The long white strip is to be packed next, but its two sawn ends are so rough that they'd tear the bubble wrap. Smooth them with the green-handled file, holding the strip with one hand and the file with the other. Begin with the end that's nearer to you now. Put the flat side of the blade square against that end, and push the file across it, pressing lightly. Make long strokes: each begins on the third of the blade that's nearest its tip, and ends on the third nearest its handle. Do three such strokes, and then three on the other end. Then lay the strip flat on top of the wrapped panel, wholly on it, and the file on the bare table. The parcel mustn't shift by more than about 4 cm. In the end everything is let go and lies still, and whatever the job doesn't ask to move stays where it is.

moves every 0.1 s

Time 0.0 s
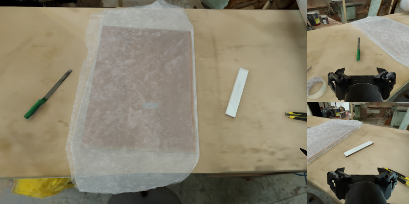C567 R640669290460559570588502548102e620640165 L350670286540560570588498452102e371638162

R497497504501498496470 L500500505499501500470
R495495507501496492470 L500500509498501501470
R489494514502492488478e507483502 L503503514497502501477e488479510
R486495518502490485494e509480504 L503506517497502501493e487476511
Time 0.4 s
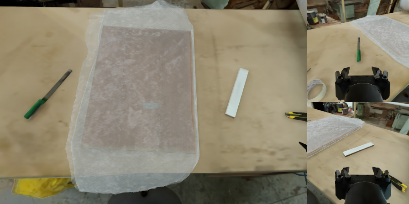C567 R638667293463562569583490554073e621638166 L351670290541562568587498450073e368634165

R484498518501490484500 L504508519497502501500
R484498518501490484500 L504508520497502500500
R484499519501489484500 L505508521497503500500
R484499520502488484500 L505507523497503500500e487483523
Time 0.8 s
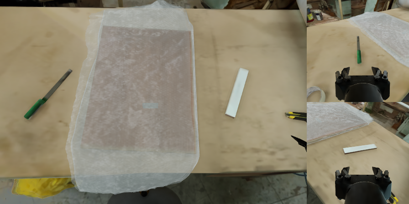C567 R632667301468568566570471565073e625633170 L353673299543564563585496447073e363629173

R484499519501488484500e510485512 L505508523497503500500e487482524
R484499519501488484500e511484514 L505509522496503501500
R483501519500487485500 L505508522496502501500
R484501519500488485500 L505508523496502501500
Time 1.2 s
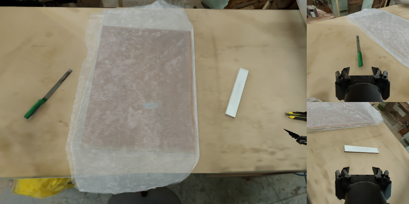C567 R627667307473573562553458574073e628629175 L355676307545567559583494444073e358624181

R484501520500488485500 L505508522496503500500
R483501519500487486500 L505508522496503500500
R484501519500486486500 L504508521496503501500
R485502519499486486500 L505508521496503501500
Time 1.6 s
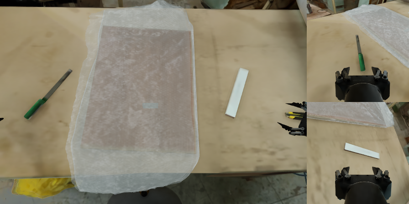C567 R622668314478578558529448581073e632625183 L358678316547571553580492441072e355622193

R484502519499487486500 L505507519495503501500
R484503519499486486500 L504507518495503501500
R484503519498486487500 L504505517495503502500
R485504519498486487500 L504506514494502502500
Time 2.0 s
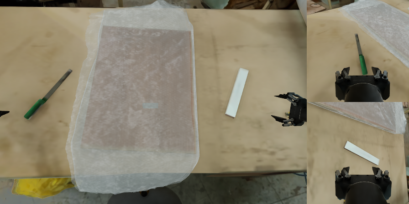C567 R615669323485583553499446584073e636622196 L360681325548575545577489437072e353619207

R485504519498486487500 L504504513494502502500
R486505518497486487500 L504504511494502503500
R486505519497485488500 L504504508494501504500
R486505519497485488500 L506504506495500504500
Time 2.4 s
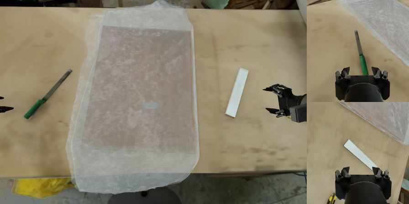C567 R610671330490587548472451583073e637618209 L362683329545581537576486437072e353617215

R488506518496486488500 L507503505496500504500
R487507518496486488500 L508502504496500505500
R488508519496485489500 L509502503496500505500
R487509518496485489500 L509502501497499505500
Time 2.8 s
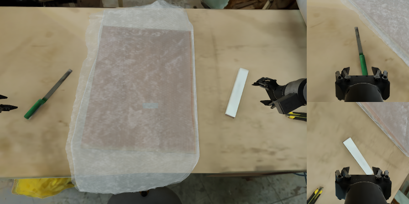C567 R605673338496590542448462576073e637616222 L365684330539586532578487439072e353616218

R489509518496486489500 L509502499498498506500
R488510518495485489500 L510502498498499506500
R490511518494485489500 L509503498499501504500
R494508510497491494500 L506501499499499504500
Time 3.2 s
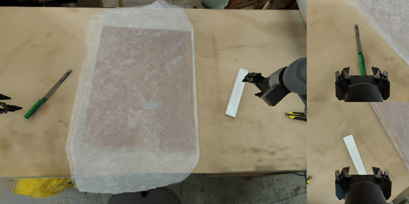C567 R601676344501593537429475566073e635613235 L368685329534589531579491440072e353616218

R495508510497491494500 L503502498499500503500
R497506507498494496500 L504500498498497504500
R493509510496491495500 L506501497498495506500e506439502
R495512512495488492500 L507501496498494508500e509431502
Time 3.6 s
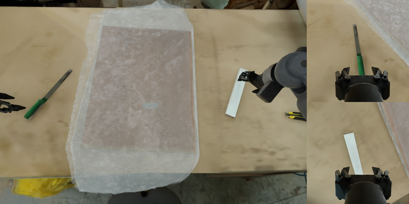C567 R599679347504594534421482558073e633613241 L370686330532590530579492439072e353612219

R495510510496491494500e493489519 L498501491498494508500e509436499
R497510507497493495500e494489514 L489502486498493508500e509447493
R500509508497492495500 L488503486498493507500e508460493
R497510508497491495500 L497503490498497504500
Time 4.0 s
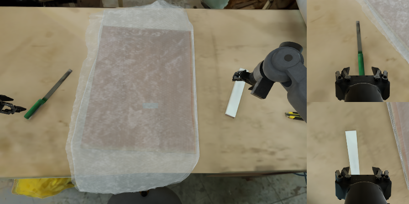C567 R597684351508595530412493546073e630609248 L371687328522593530584498445072e357593219

R499507506498494496500 L503503495499500502500
R499507503498496498500 L502501498500500502500e506483504
R500507503498497498500e496491506 L502501499e508477506
R501507502498497498500e496490506 L500502498499500502500
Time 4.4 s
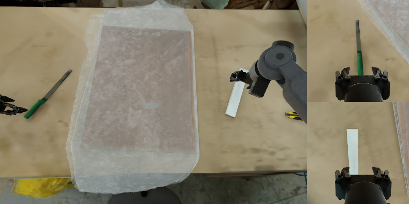C567 R596687353510595528409497541073e628608252 L372687327520593530584499445072e359587220

R501505502499497498500 L501504497
R501504503499498498500 L501502498499499501500e508483506
R500505502499497499500 L502500499e511477507
R500505502
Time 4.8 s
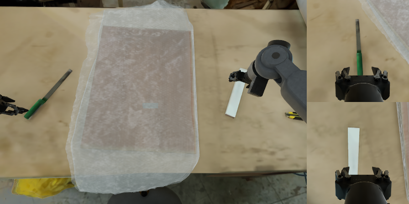C567 R596688354511596528407499537073e627607253 L372687327519594529584499446072e361582222

R501503500e498494502 L500503498
Re498493502 Le503493502
Le503493502
hold
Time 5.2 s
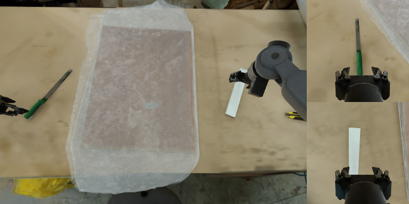C567 R597689354511596527407500537073e627605253 L372688327519594529584499446072e362580223

hold
hold
hold
hold
hold
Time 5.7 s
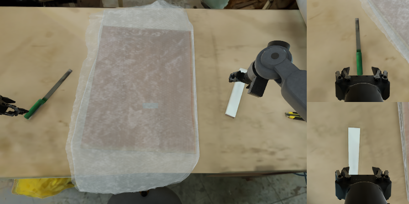C567 R597689354511596527407500537073e627605253 L372688327519594529584499446072e362580223

hold
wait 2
R504507499 L502507503500499501500
R509513498500501499500 L504514507
R515524496499503499500 L508523510500499500500e506498521
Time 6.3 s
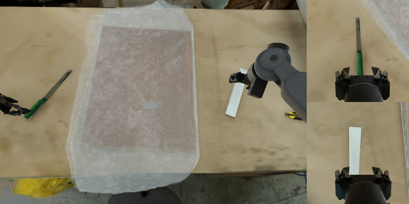C567 R598692354511595528407500538073e627606253 L373692329518594529585500447072e362581226

R516528496499503500500 L507526511500498499500e509495525
R513522496 L503519507
R509518498 L502515507500499501486
R506516500500502500500 L502513508501499500486e509494518
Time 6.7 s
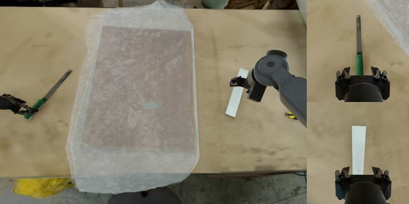C567 R602699353511596527408500539073e628608253 L375699331517594529586500449069e364581233

R506517499e498497503 L503513506500499500489e512491519
R504514499e498496503 L498511504
R505509500 L501509504
R504507500 L501505504
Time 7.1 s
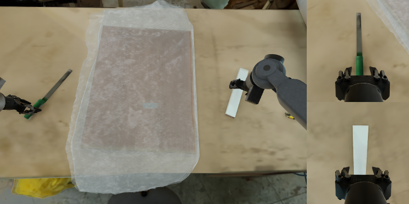C567 R603705353512596527409500541073e627608254 L376705333517594529586500449059e367579239

R502507500 L500504503e509492511
R502507500 L500504503e510491512
R502506500 L497505502
R502507500 L498506501
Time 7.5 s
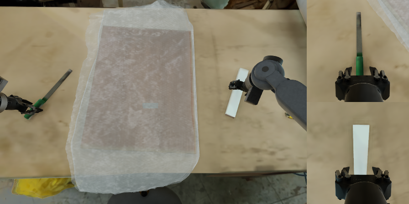C567 R604707354512596527409500541073e627608254 L376707334517594529586500449059e369577243

R501507500 L500504503
R501505500e498494503 L501502503
R502502500500500500460e498494502 L500500502501499500460e505495505
R502499500500500499460 L499499502501499500460e505495504
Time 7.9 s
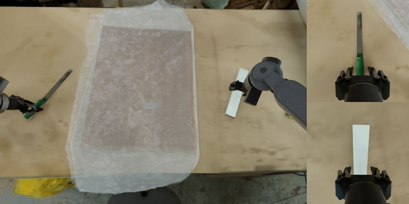C567 R604708354512596527409500541063e626607255 L377708335517594530587500450049e370577244

R502500500500501499460 L499500500500500500460
R501501499500500500460 L500499500500500500470
R501501499500500500460 L500499500500500500477
R501500499500500500460 L500500500500500500477
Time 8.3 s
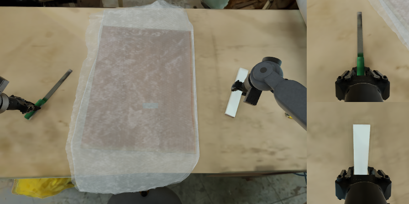C567 R604708354512596527409500541043e626607255 L377708334517594530587500450024e370577245

R501500499499500500460 L500500500500500500477
hold
hold
hold
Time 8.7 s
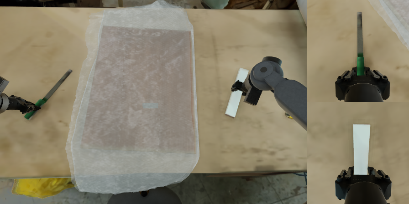C567 R604708354512596527409500541043e626607255 L377708334517594530587500450024e370576244

hold
R498488500 L501493500501500499490
R497476501 L502486500502500498490
R486460508503501502490 L507477500503500496490
R478451511505503504490 L511473498504500495490
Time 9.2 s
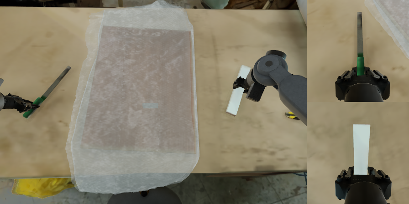C567 R601698354511596526410498543043e626604254 L378701334520592533587499450024e370574240

R473456513506504505490 L514475498504500495490
R474466513506505505490 L516480497503500496490
R477476509504504505490 L515485497502500496490e502491490
R475477510505504506490 L516485497503500496490
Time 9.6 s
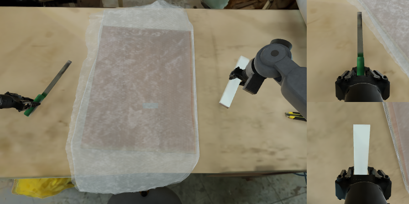C567 R593687357506595531413490548043e626601254 L383694334525590537587497450024e369572234

R472477512506506507490 L518484496504500496490
R480485508504503505490 L514489498503500497490
R480486508504503505490 L513492498502500496490
R475484510505506507490 L515490499503500495490
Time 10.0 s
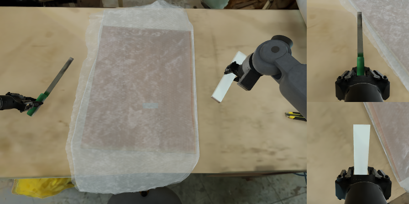C567 R583681360500593536419479554043e625600255 L389688333529587541586494450024e368570229

R467480513506506509490 L519488499504500494490
R466481513506505509490 L520489498504500495490
R467482513506506509490 L519490497504500495490
R466484513505506509490 L520489498504500494490
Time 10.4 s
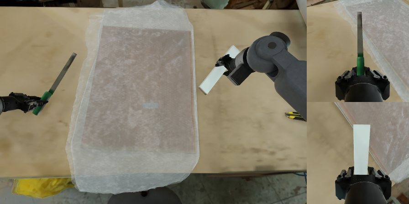C567 R570674365492590543428465560043e624600257 L396684332535582546586491450024e367571223

R466485513505505509490 L520490498504499494490
R466486513505505510490 L520490498504500495490
R466487512505506510490 L521491498504500495490
R466488512504506510490 L520492499504500494490
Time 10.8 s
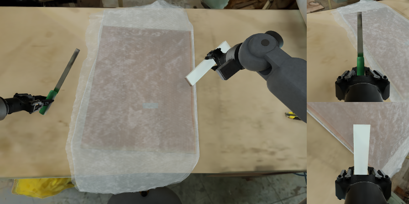C567 R559670369485586549438454563043e622600260 L403681332540577550586489450024e366572219

R464488512504505510490 L521492498504500494490
R465488513504505510490 L521492498504500495490
R465489512504505510490 L522492499504500495490
R465489512504505510490 L521492499504500494490
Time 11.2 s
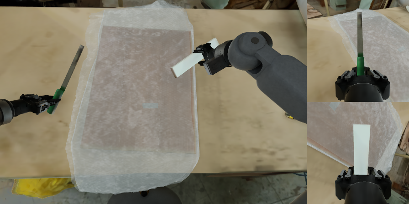C567 R544665373477581554452442566043e619601264 L412677332546570555585485449024e364574216

R465490512504505510490 L521493499504500494490
R465490512504504510490 L521493500504500494490
R465491511503504511490 L522493500503500494490
R465491512503505511490 L521493500503500495490
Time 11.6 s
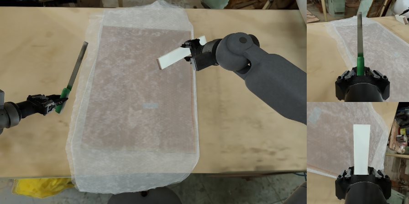C567 R530662377469574559467433566043e616603269 L419675332550564559584481448024e363577214

R466491513503505511490 L521493501504500495490
R465491513502504511490 L522492501504500494490
R466492513502504511490 L522494501504500494490
R466491513503504511490 L521494502504501494490
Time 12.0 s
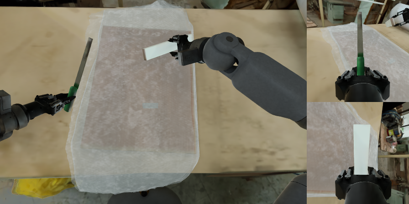C567 R516659382462568563482428567043e612606274 L427672333555556562582478447024e361581214

R467492513502504511490 L522494502504501494490
R466493513502504511490 L521494503504500495490
R466493513502504512490 L522495503504500495490
R466494512501504512490e486506514 L522494504504501494490
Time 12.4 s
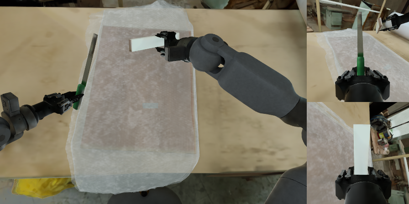C567 R502657386455560566498425566043e606611280 L435670334559548565580476446024e358587214

R467493513501504512490e484503514 L521495505504501494490
R468493513502503510490 L519495507504500495490
R481496509501502506490 L513497504502500497490
R483497507501502506490 L511497504502500497490
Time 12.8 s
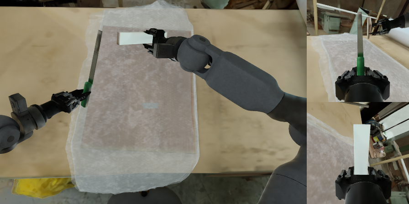C567 R492656389450554568508425566043e601613284 L441669336561543566579473444024e356594216

R483494509501503507490e490498507 L511497506502500497490
R480496507501501507490e489495508 L511497505502500496490
R487495506502500504490 L507497504502500497490e496523498
R491496506501501503490 L506498506502500498490e495532496
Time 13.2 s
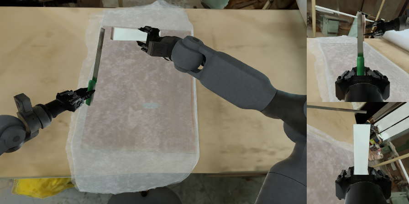C567 R486655391447549569516426565043e598613286 L445669338563538567577472443024e354603216

R490496505500501504490 L507497507502500497490
R491496504501501504490e494492504 L506496507502500497490
R494496504501501503490e495488503 L504497506502499498490
R495496504 L505498505
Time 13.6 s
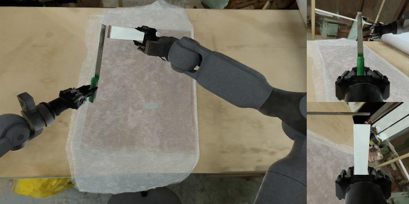C567 R482655392446548569520427566043e596611287 L448668341564534569577471443024e354609217

R496495503 L505500504501500498490
R498496502 L505499504
R500496502 L503500504501500499490
R500496502e499489500 L503498504
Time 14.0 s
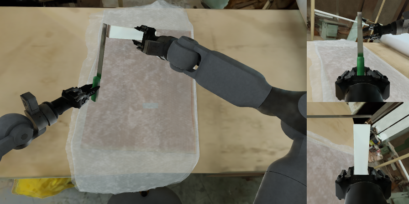C567 R482655393446547569521427566043e595611288 L450668342565532569576470442024e355604221

R500496502e499489500 L501499503
R500496501 L500499502
hold
L501498501
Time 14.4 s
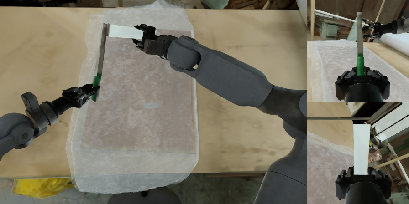C567 R482654393446547570521427565043e595609288 L450669342565532569576470442024e355603223

L501497501
L500498501
hold
hold
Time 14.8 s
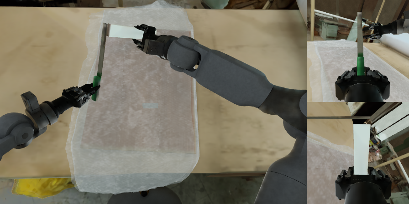C567 R482654393446547570521427565043e595608288 L450668342565532569576470442024e355603223

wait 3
L504502503500500499490
L507504505
L506506503498501501490
L503506501497502503490
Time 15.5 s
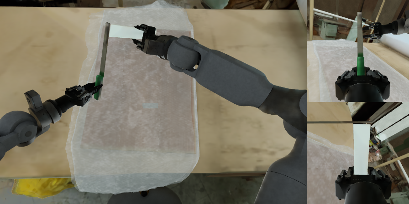C567 R482654393446547570521427565043e595608288 L452669344565532569576469442024e356600227

L503495508498501502490
L505486513498501501490
L508474523
L509467530499500502490
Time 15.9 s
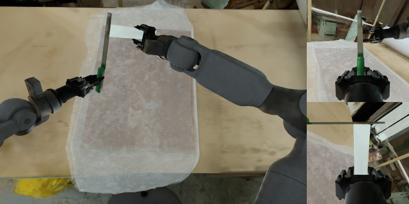C567 R482654393446547570521427565043e595608288 L454662351566536566575469442024e360592233

L510464533499501503490
L509464532
L506470528498500502490e512485516
L504479522497500503490e510489513
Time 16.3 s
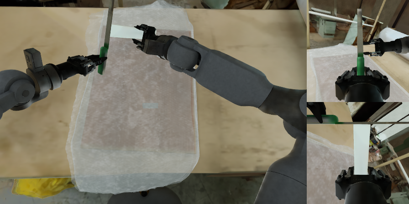C567 R482654393446547570521427565043e595608288 L458648362566539564575469442024e365584240

L499491509
L494500497
L490515483
L489523476
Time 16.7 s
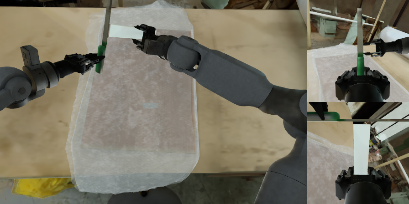C567 R482654393446547570521427565043e595608288 L456648362565540565576470442024e364584239

L491525476
L493525477
L493526476
L493528475
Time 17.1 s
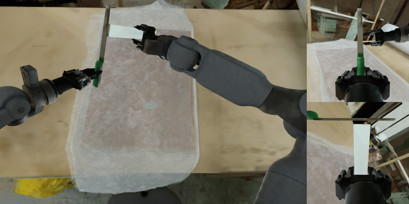C567 R482654393446547570521427565043e595608288 L452659351565541564576470442024e359593232

L495528477
L497530478
L498523484e493519489
L501514492497501501490e499506499
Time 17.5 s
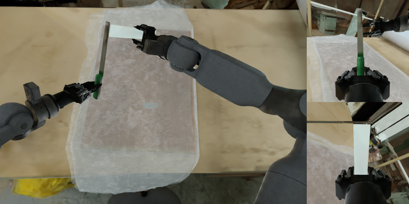C567 R482654393446547570521427565043e595608288 L451669344565541564576470442024e356599227

L503506499495502503490
L504496507496502503490
L505487513498501502490
L507475523
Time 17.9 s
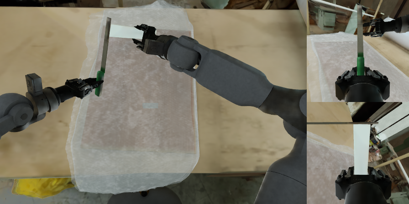C567 R482654393446547570521427565043e595608288 L453665348565546561576469442024e359593232

L509467530499501502490
L510464533
L508464534499500502490
L506473527497500503490
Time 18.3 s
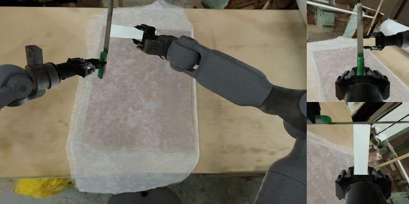C567 R482654393446547570521427565043e595608288 L458651360565548559575469442024e366583241

L504477523498501503490
L498490508e503499504
L493500498e493508495
L490516484
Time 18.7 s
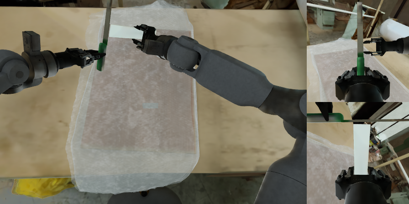C567 R482654393446547570521427565043e595608288 L457647362564550558576470442024e367582242

L490524476
L490525475
L493525476
L493526476
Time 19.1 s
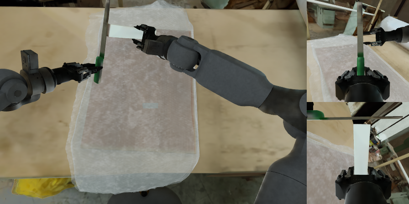C567 R482654393446547570521427565043e595608288 L453656353564550558576470442024e362588236

L493529475
L495529477
L497530478
L498523483
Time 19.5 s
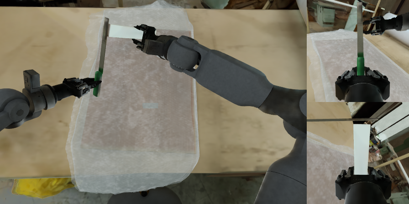C567 R482654393446547570521427565043e595608288 L451667345564550558576470442024e358594231

L501514491496501502490e499504501
L503507499495502504490
L504495509497501503490
L504487514
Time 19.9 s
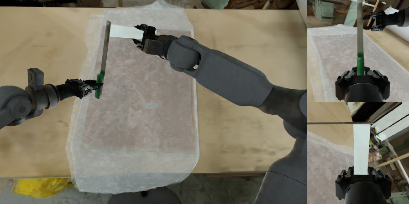C567 R482654393446547570521427565043e595608288 L452669345564555554576469442024e359593233

L507475523499501501490
L509468530498501502490
L509462535
L507464534499500502490
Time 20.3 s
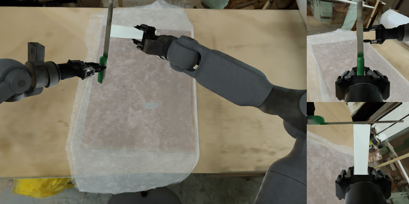C567 R482654393446547570521427565043e595608288 L457656356564557552575469442024e366583242

L505473527498500503490
L504477523498500503490
L497485510
L491489500
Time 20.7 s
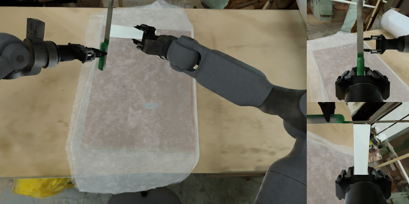C567 R482654393446547570521427565043e595608288 L459646364563560550576470442024e372576248

L491496497e501492493
L496501498e504492498
L499503499
L500502499
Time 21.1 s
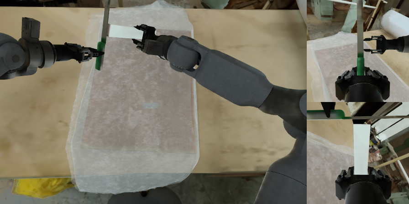C567 R482654393446547570521427565043e595608288 L456645363562560551576470442024e372574246

hold
L500502499
hold
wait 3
R504499494501498497490 L496497497500501498490
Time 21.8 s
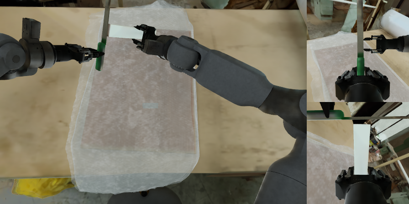C567 R482654393446547570521427565043e595608288 L456645363562560550576470442024e372574246

R508497488503496493490 L493494493499501497490
R513495480505493488490 L489493487499501495490
R516494474505491484490 L490493482499501494490e490502481
R517493471506490484490 L492499477498502494490e490502480
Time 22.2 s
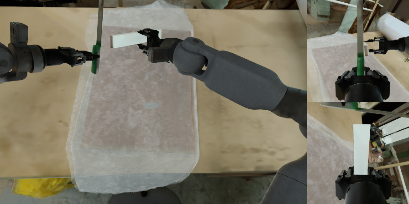C567 R487652385447552568499420560043e600600283 L453642357568556548572464441024e368577240

R517491471506489484490 L495500475498502494490
R517494470505489484490e513471480 L496504475498502493490
R517492472506489485490 L499505474498502493490
R517493472506488484490 L500506475498502494490e490509484
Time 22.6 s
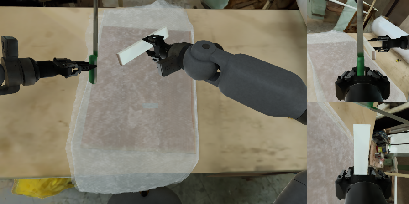C567 R494650373449558564472419551043e605590275 L452643347574550545567456440024e363582232

R518494472505488484490 L502506475498503494490e492507485
R511495483509486483490 L502507476498503493490
R505498495513484482490 L502508476498502493490
R502503499516479478490 L503508476498502494490
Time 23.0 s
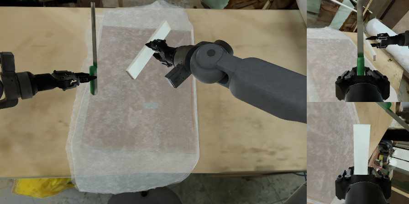C567 R498648368450560562441424527043e607583270 L453646338579544542561449439024e359588226

R500502499519476474490 L505508475498503494490e493512487
R501501500520475474490 L506509475498503493490e495510488
R500501499520475473490 L505510476498502493490
R502502500520475473490 L506510476498503493490
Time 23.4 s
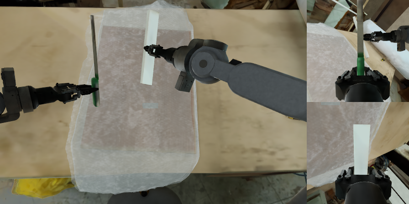C567 R498648368450560562417447485043e604577269 L454649329584539539555443439024e357593221

R500501498520474474490 L507509476498503494490
R502501499520475474490 L507509478498503494490e496511491
R501502499520476473490 L508509477498503493490e498507493
R500501499520475473490 L507511477497503494490
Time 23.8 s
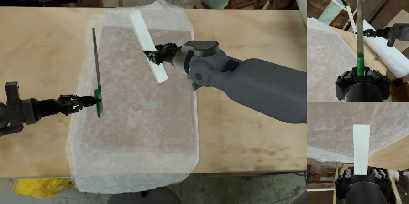C567 R498648368450560562421498438043e600570267 L457654320589531534546436438024e355599217

R500501499519475473490e493490498 L509511477497503494490
R502502500517479477490e494492498 L510510478498503494490
R501501500515482481490 L510510478498503494490
R508498488510485483490 L510510479497503494490
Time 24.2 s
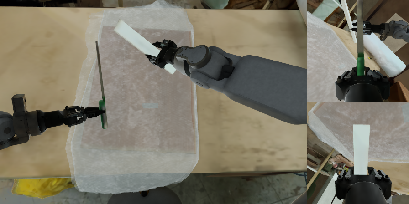C567 R498648367450561562449537422043e597565265 L461658311592524530538431438024e354603216

R514495477506487485490 L511511479497503494490
R517492473505488486490 L512511479498503493490
R518493472504488486490 L513511478497504493490
R518493471504487486490 L514511480497504494490
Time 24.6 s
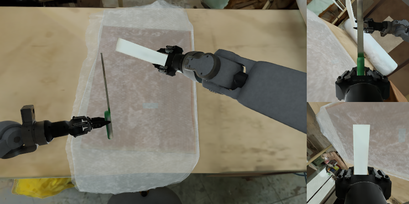C567 R505646356452567557474552418043e600559255 L466662303595517525529426439024e353611214

R519493472505487486490 L515510482498503494490
R517493474505488488490 L515508484498503494490
R513494477503489490490 L514507487497503495490
R510495482502491492490 L511504491498502496490
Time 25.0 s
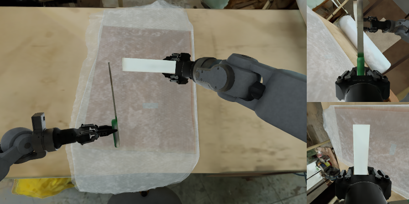C567 R511643346455571553498559419043e603555246 L471666298597511520521423440024e354626211

R508496488502494495490 L511503494499501497490
R506498491502496496490 L512504494
R505499493501497497490 L512502495500501498490
R503498493501497498490 L509502495500502498490
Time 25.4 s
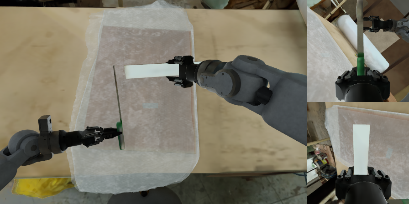C567 R513643343456573553506561421043e603554242 L475667296598509519519422440024e355634210

R503499495501497498490 L507501497
R502500497 L506501499e501503503
L506501499e500501504
L506501498
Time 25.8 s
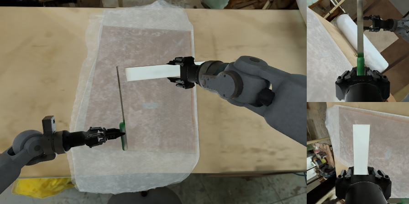C567 R514642342456573552509561422043e604553240 L478668296598508519518422440024e355637210

L506500499
L505500498
L503500498
L502500499
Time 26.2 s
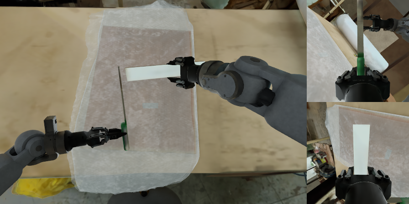C567 R514642342455573552509561422043e604553240 L479668296598508519518422440024e356638211

hold
Le499497502
Le499497502
hold
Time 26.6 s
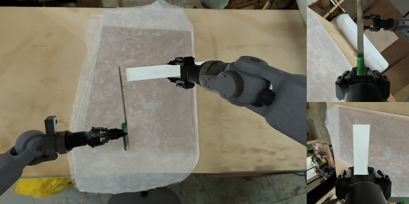C567 R514642342455573552509561422043e604553240 L479668296598508518518422440024e356639211

hold
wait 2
L514499503500496497490
L529498508501493494490
L524498503500498496490
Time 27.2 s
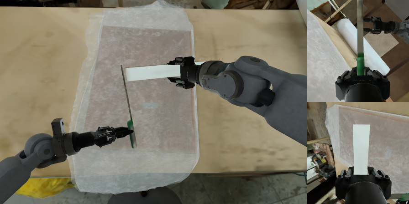C567 R514642342455573552509561422043e604553240 L486668298597504523517421441024e358645211

L510499500500503501490
L500494511500502503490
L498488518
L494477530500501501490e502502521
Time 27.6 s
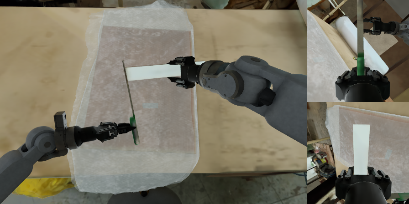C567 R514642342456573552509561422043e604554240 L487664302598506520517421441024e360649215

L492471538e504502529
L490470543501501502490
L491472542
L492475536500501502490
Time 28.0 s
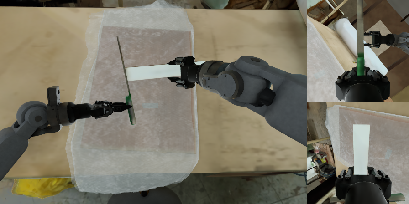C567 R514642342456573552509561422043e604554240 L484652317598507517516421441024e361650227

L493482528500502503490e495463533
L493495513
L493504501
L497516484
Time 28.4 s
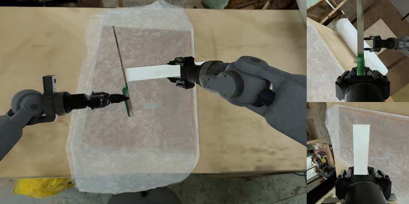C567 R514642342455573552509561422043e604554240 L481650320598509516517422440024e359641232

L500521475e490481484
L502525469e491480483
L501515480
L503515480
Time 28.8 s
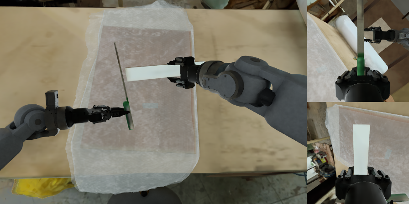C567 R514642342455573552509561422043e604554240 L482657311598509516517422440024e356635226

L505519477
L506524471
L508521472
L510521474
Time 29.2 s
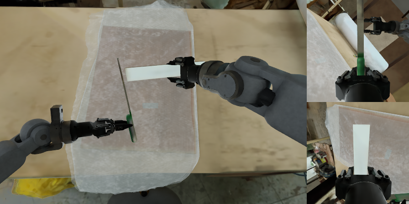C567 R514642342455573552509561422043e604554240 L485665301598509516517422440024e355633223

L510514483499503502490
L507507493498505504490
L502494510500504503490
L497487519
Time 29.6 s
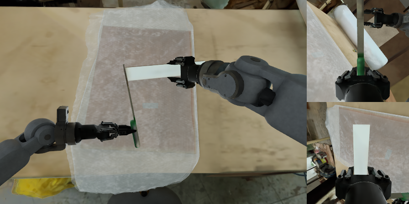C567 R514642342456573552509561422043e604554240 L487666299599513510517421441024e356636225

L493477532501501501490
L492471538
L491467544501500501490
L490470543500501502490
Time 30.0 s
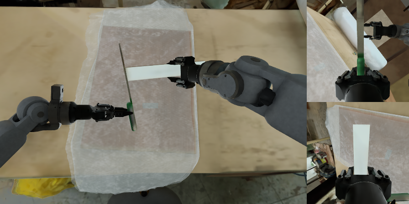C567 R514642342456573552509561422043e604554240 L484655312599515507516421441024e359637233

L492474537500501502490e504465534
L492481530500502503490
L493496513
L494503502
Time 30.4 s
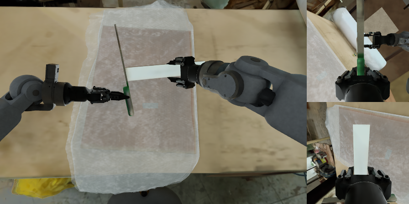C567 R514642342455573552509561422043e604554240 L482649321598517505516421440024e359626242

L497516485
L499521475e492493482
L501525468e492493481
L501514480
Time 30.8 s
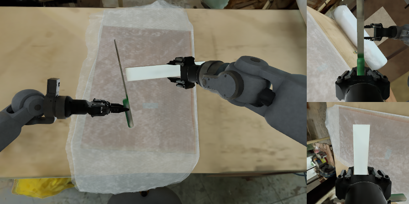C567 R514642342455573552509561422043e604554240 L482656312598517505517421441024e357625236

L503514480
L505519477
L505525472
L508522473
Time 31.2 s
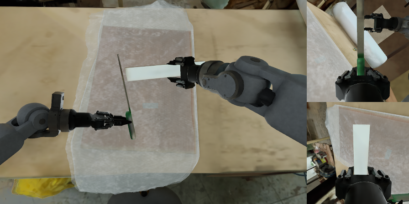C567 R514642342455573552509561422043e604554240 L483662304598517505516421441024e356625232

L510521474
L509514483499502503490
L507507493499505505490
L502494509501504503490
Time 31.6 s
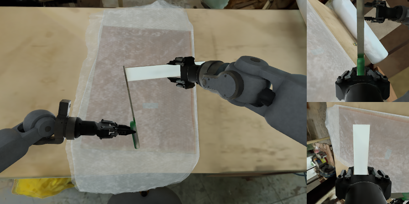C567 R514642342455573552509561422043e604554240 L487668297598521501517421441024e356625232

L498487518
L493477532500501501490
L492471539
L491467545501500501490
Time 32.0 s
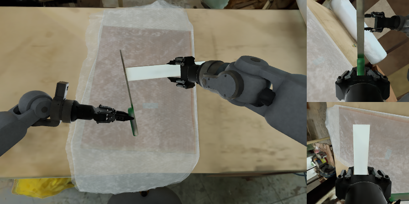C567 R514642342455573552509561422043e604554240 L486660307598522498516421441024e358625239

L490469543501501502490
L492474537501502502490
L492481531500502503490
L492493517
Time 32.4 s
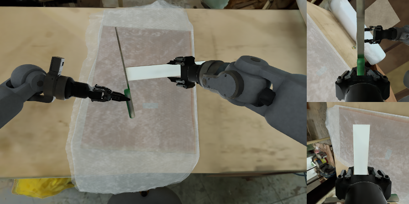C567 R514642342456573552509561422043e604554240 L482649320597524494516421441024e363613250

L492498508
L492502502
L492500502e500486497
L492499502e500483497
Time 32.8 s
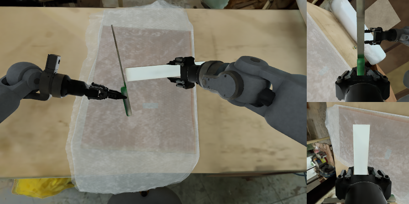C567 R514642342455573552509561422043e604554240 L480648321597524494516421441024e363609250

L493500501
L496501501
L497501502
L497500502e500493499
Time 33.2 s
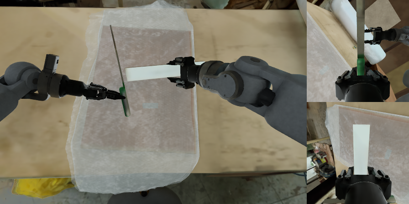C567 R514642342455573552509561422043e604554240 L479648321597525494516421441024e363607250

L498500502e500493499
hold
hold
hold
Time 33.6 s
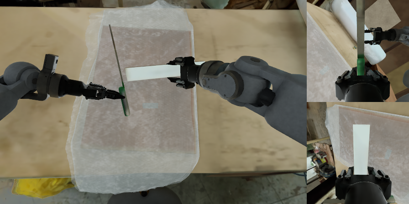C567 R514642342455573552509561422043e604554240 L478648321597525494517421441024e363606250

hold
hold
hold
hold
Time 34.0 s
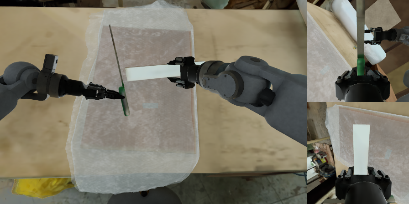C567 R514642342455573552509561422043e604553240 L478648321597525494517421441024e363605250

hold
R501503500499500500490 L492500500503500503490
R501505500498500499490 L483501500506500505490
R499510499496499499490 L472501500509500508490
R496513498496498498490 L467504500511501510490
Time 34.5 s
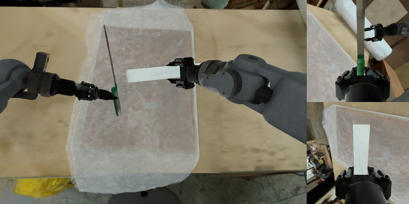C567 R514645342456575549510558419043e602553242 L470650321594535497524430433024e361604245

R494514498496498498490 L465503502512502510490e494489484
R492513497495498498490 L465506502511503510490e496489486
R492512497495498499490 L463507504511503511490
R492512498496498499490 L463507505511502511490
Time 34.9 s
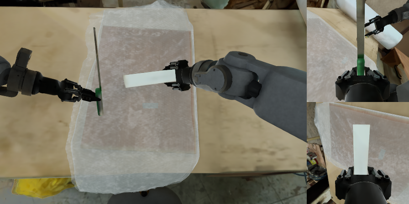C567 R512650341457579543514553416043e599553247 L456653322586551499531446421024e359601240

R493513498496498498490 L464506505511503511490
R492513497495497498490 L465507504511504511490
R491512497495497498490 L465507505510504511490
R492512498496498498490 L464508505510504511490
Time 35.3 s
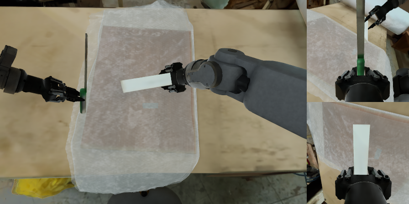C567 R509656340459583536518547413043e595552252 L441656323576565503533465413024e358600236

R492512498496498498490 L465509505510505511490
R492513498495498499490 L465509505509505511490e499494493
R492513498496498499490 L465509505509505511490e500493494
R492513498496498498490 L465510505509506512490
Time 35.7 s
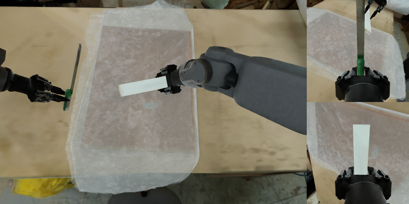C567 R506661339460586530521541411043e590553257 L427660325564576507530483406024e358599233

R492513497495498498490 L466510504508507512490
R492512498495498498490 L465510505507506512490
R492512498496498498490 L465511505507506512490
R492512498496498499490 L465511505507507512490
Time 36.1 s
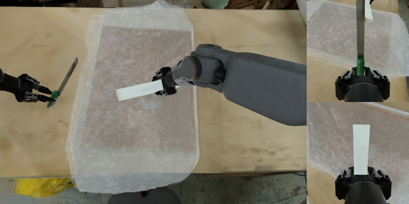C567 R503666338462589524525534409043e585554262 L413665326550586510522498402024e358598232

R492513497495498499490 L466512504507507512490
R493514498495498498490 L466512504506507512490
R492513498496497498490 L466513504505508512490
R492513498496497499490 L466513505505508513490
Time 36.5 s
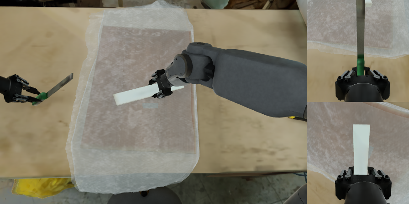C567 R500672336464592517528528408043e581556267 L398670328535593512510510401024e357597231

R493513498495498499490 L466513505505508513490
R494513498495498498490 L468513504505508513490
R493513498496498498490 L468515504504508513490
R493513498496498498490 L469515504503509513490
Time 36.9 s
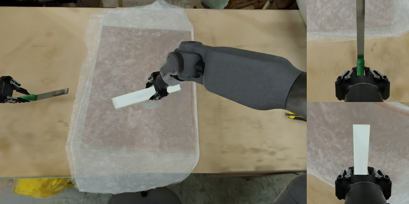C567 R498677336466594510531521407043e576558272 L384676329518597515495516401024e357597230

R493514497495498499490e497514515 L468516504503509513490
R493513498495498499490e499516515 L468517504503509513490
R494514499495498499490 L469519503502509513490
R495513500496498498490 L470520503501508513490
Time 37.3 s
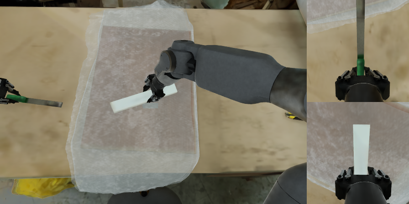C567 R496682335468595503534515407043e574563277 L372681331503598517481518403024e357598230

R495514499496498498490 L471521503500509513490
R495514498496498498490e498517514 L472521503500509514490
R495514498495498499490e500520514 L472523503500509514490
R495514499495498499490 L474525502499509513490
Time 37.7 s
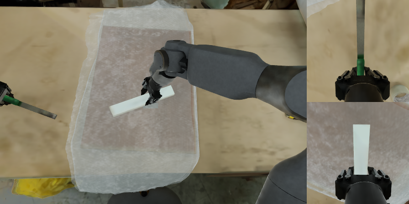C567 R494688334471595496537508407043e572568282 L360689333485597519465513407024e358597232

R497513501496498499490 L479526501499508513490
R497512499496498499490 L484524501499507511490
R499510499497499499490e503516509 L490521500499506508490
R500508500e506516508 L493517500499504507490
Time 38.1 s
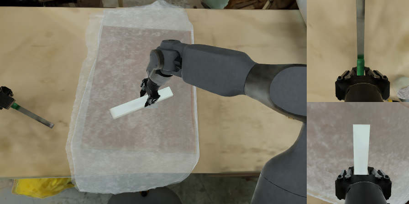C567 R493693334473596491540502408043e570574286 L352699333471594520454505411024e359597236

R499505499498500500490 L496515500499503506490
R500504500 L498513500499503505490
R499503500 L498509499499502503490e500505504
R500505499e507512504 L500508499e499506502
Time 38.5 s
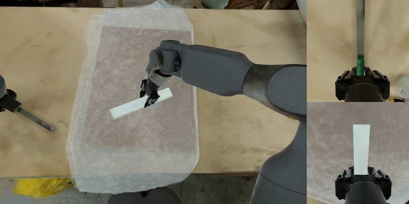C567 R493694334474596489540501408043e570576288 L351704333467592519451501413024e360597239

R500506500e508514505 L500507500
R500506498 L499507500
R500504499 L498505501
R500504500 L499504501
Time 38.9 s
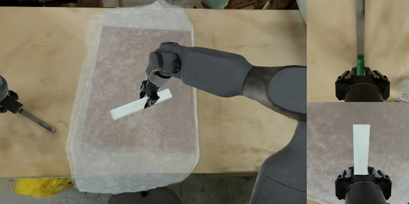C567 R493697333473596489540501408043e572580289 L351706333467592519451501413024e360598239

R500505500e505510503 L499504501
R501504501e506511503 L499503501
R500502499 L499502500
hold
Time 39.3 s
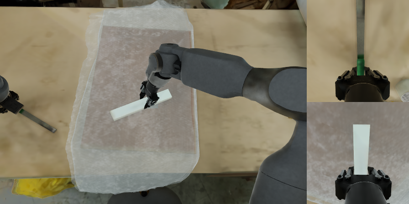C567 R493698334473596489540501408043e574582290 L351707333467592519451501413024e360598240

hold
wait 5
R500500499499499500515 L500500500500500500516
R500500500499500500515 L500500500500500500516
R499500501500500500514 L500500500500500500514
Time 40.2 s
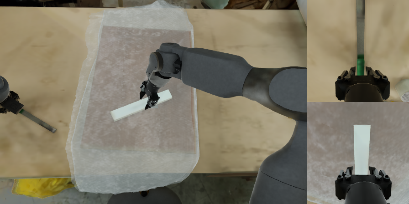C567 R493698334473596489540500408054e574583290 L351707333467592519451501413036e360598240

R499501500500500500505 L500500500500500500505
hold
hold
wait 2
R502488500500500500515 L502488498500500500534
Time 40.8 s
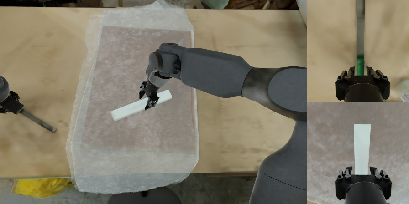C567 R493698333473596488540500408059e574582289 L351707333466592519451500413042e360598239

R504476500500500500515 L505476497500500500534
R507459501500500500511 L510461495500500500525
R510450499 L513453491500500500508
R510450497 L515453490e492506478
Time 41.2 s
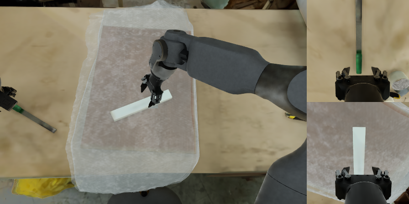C567 R496682333474596488540499408072e577575285 L354691330466592518452500412071e358597233

R510455495 L516458489e493508481
R506475496 L510477494
R502490500 L505492500
L501502498
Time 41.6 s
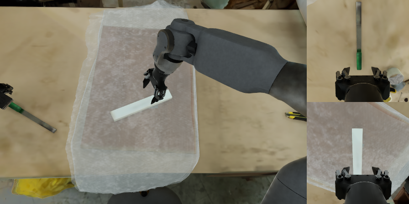C567 R498673332473596488540500408072e579570281 L357682328466592519451500413071e357599230

L500502498
L500501498
hold
hold
hold
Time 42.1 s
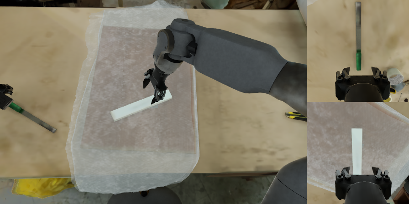C567 R498673332473596488540500408072e579570281 L357683328466592519451500413071e357599230

hold
hold
hold
hold
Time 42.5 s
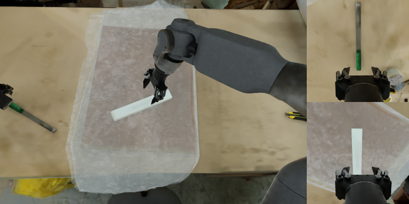C567 R498673332473596488540500408072e579570281 L357683328466592519451500413071e357599230

hold
hold
hold
hold
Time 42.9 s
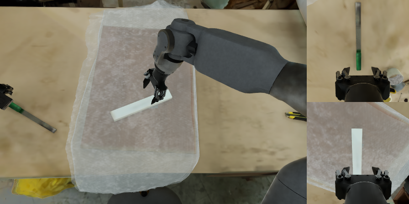C567 R498673332473596488540500408072e579570281 L357683328466592519451500413071e357599229

hold
hold
hold
hold
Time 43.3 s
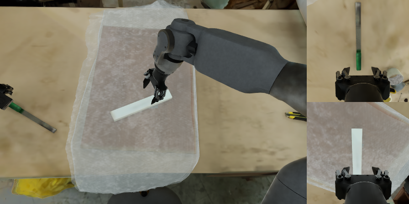C567 R498673332473596488540500408072e579570281 L357683328466592519451500413071e357599229

done
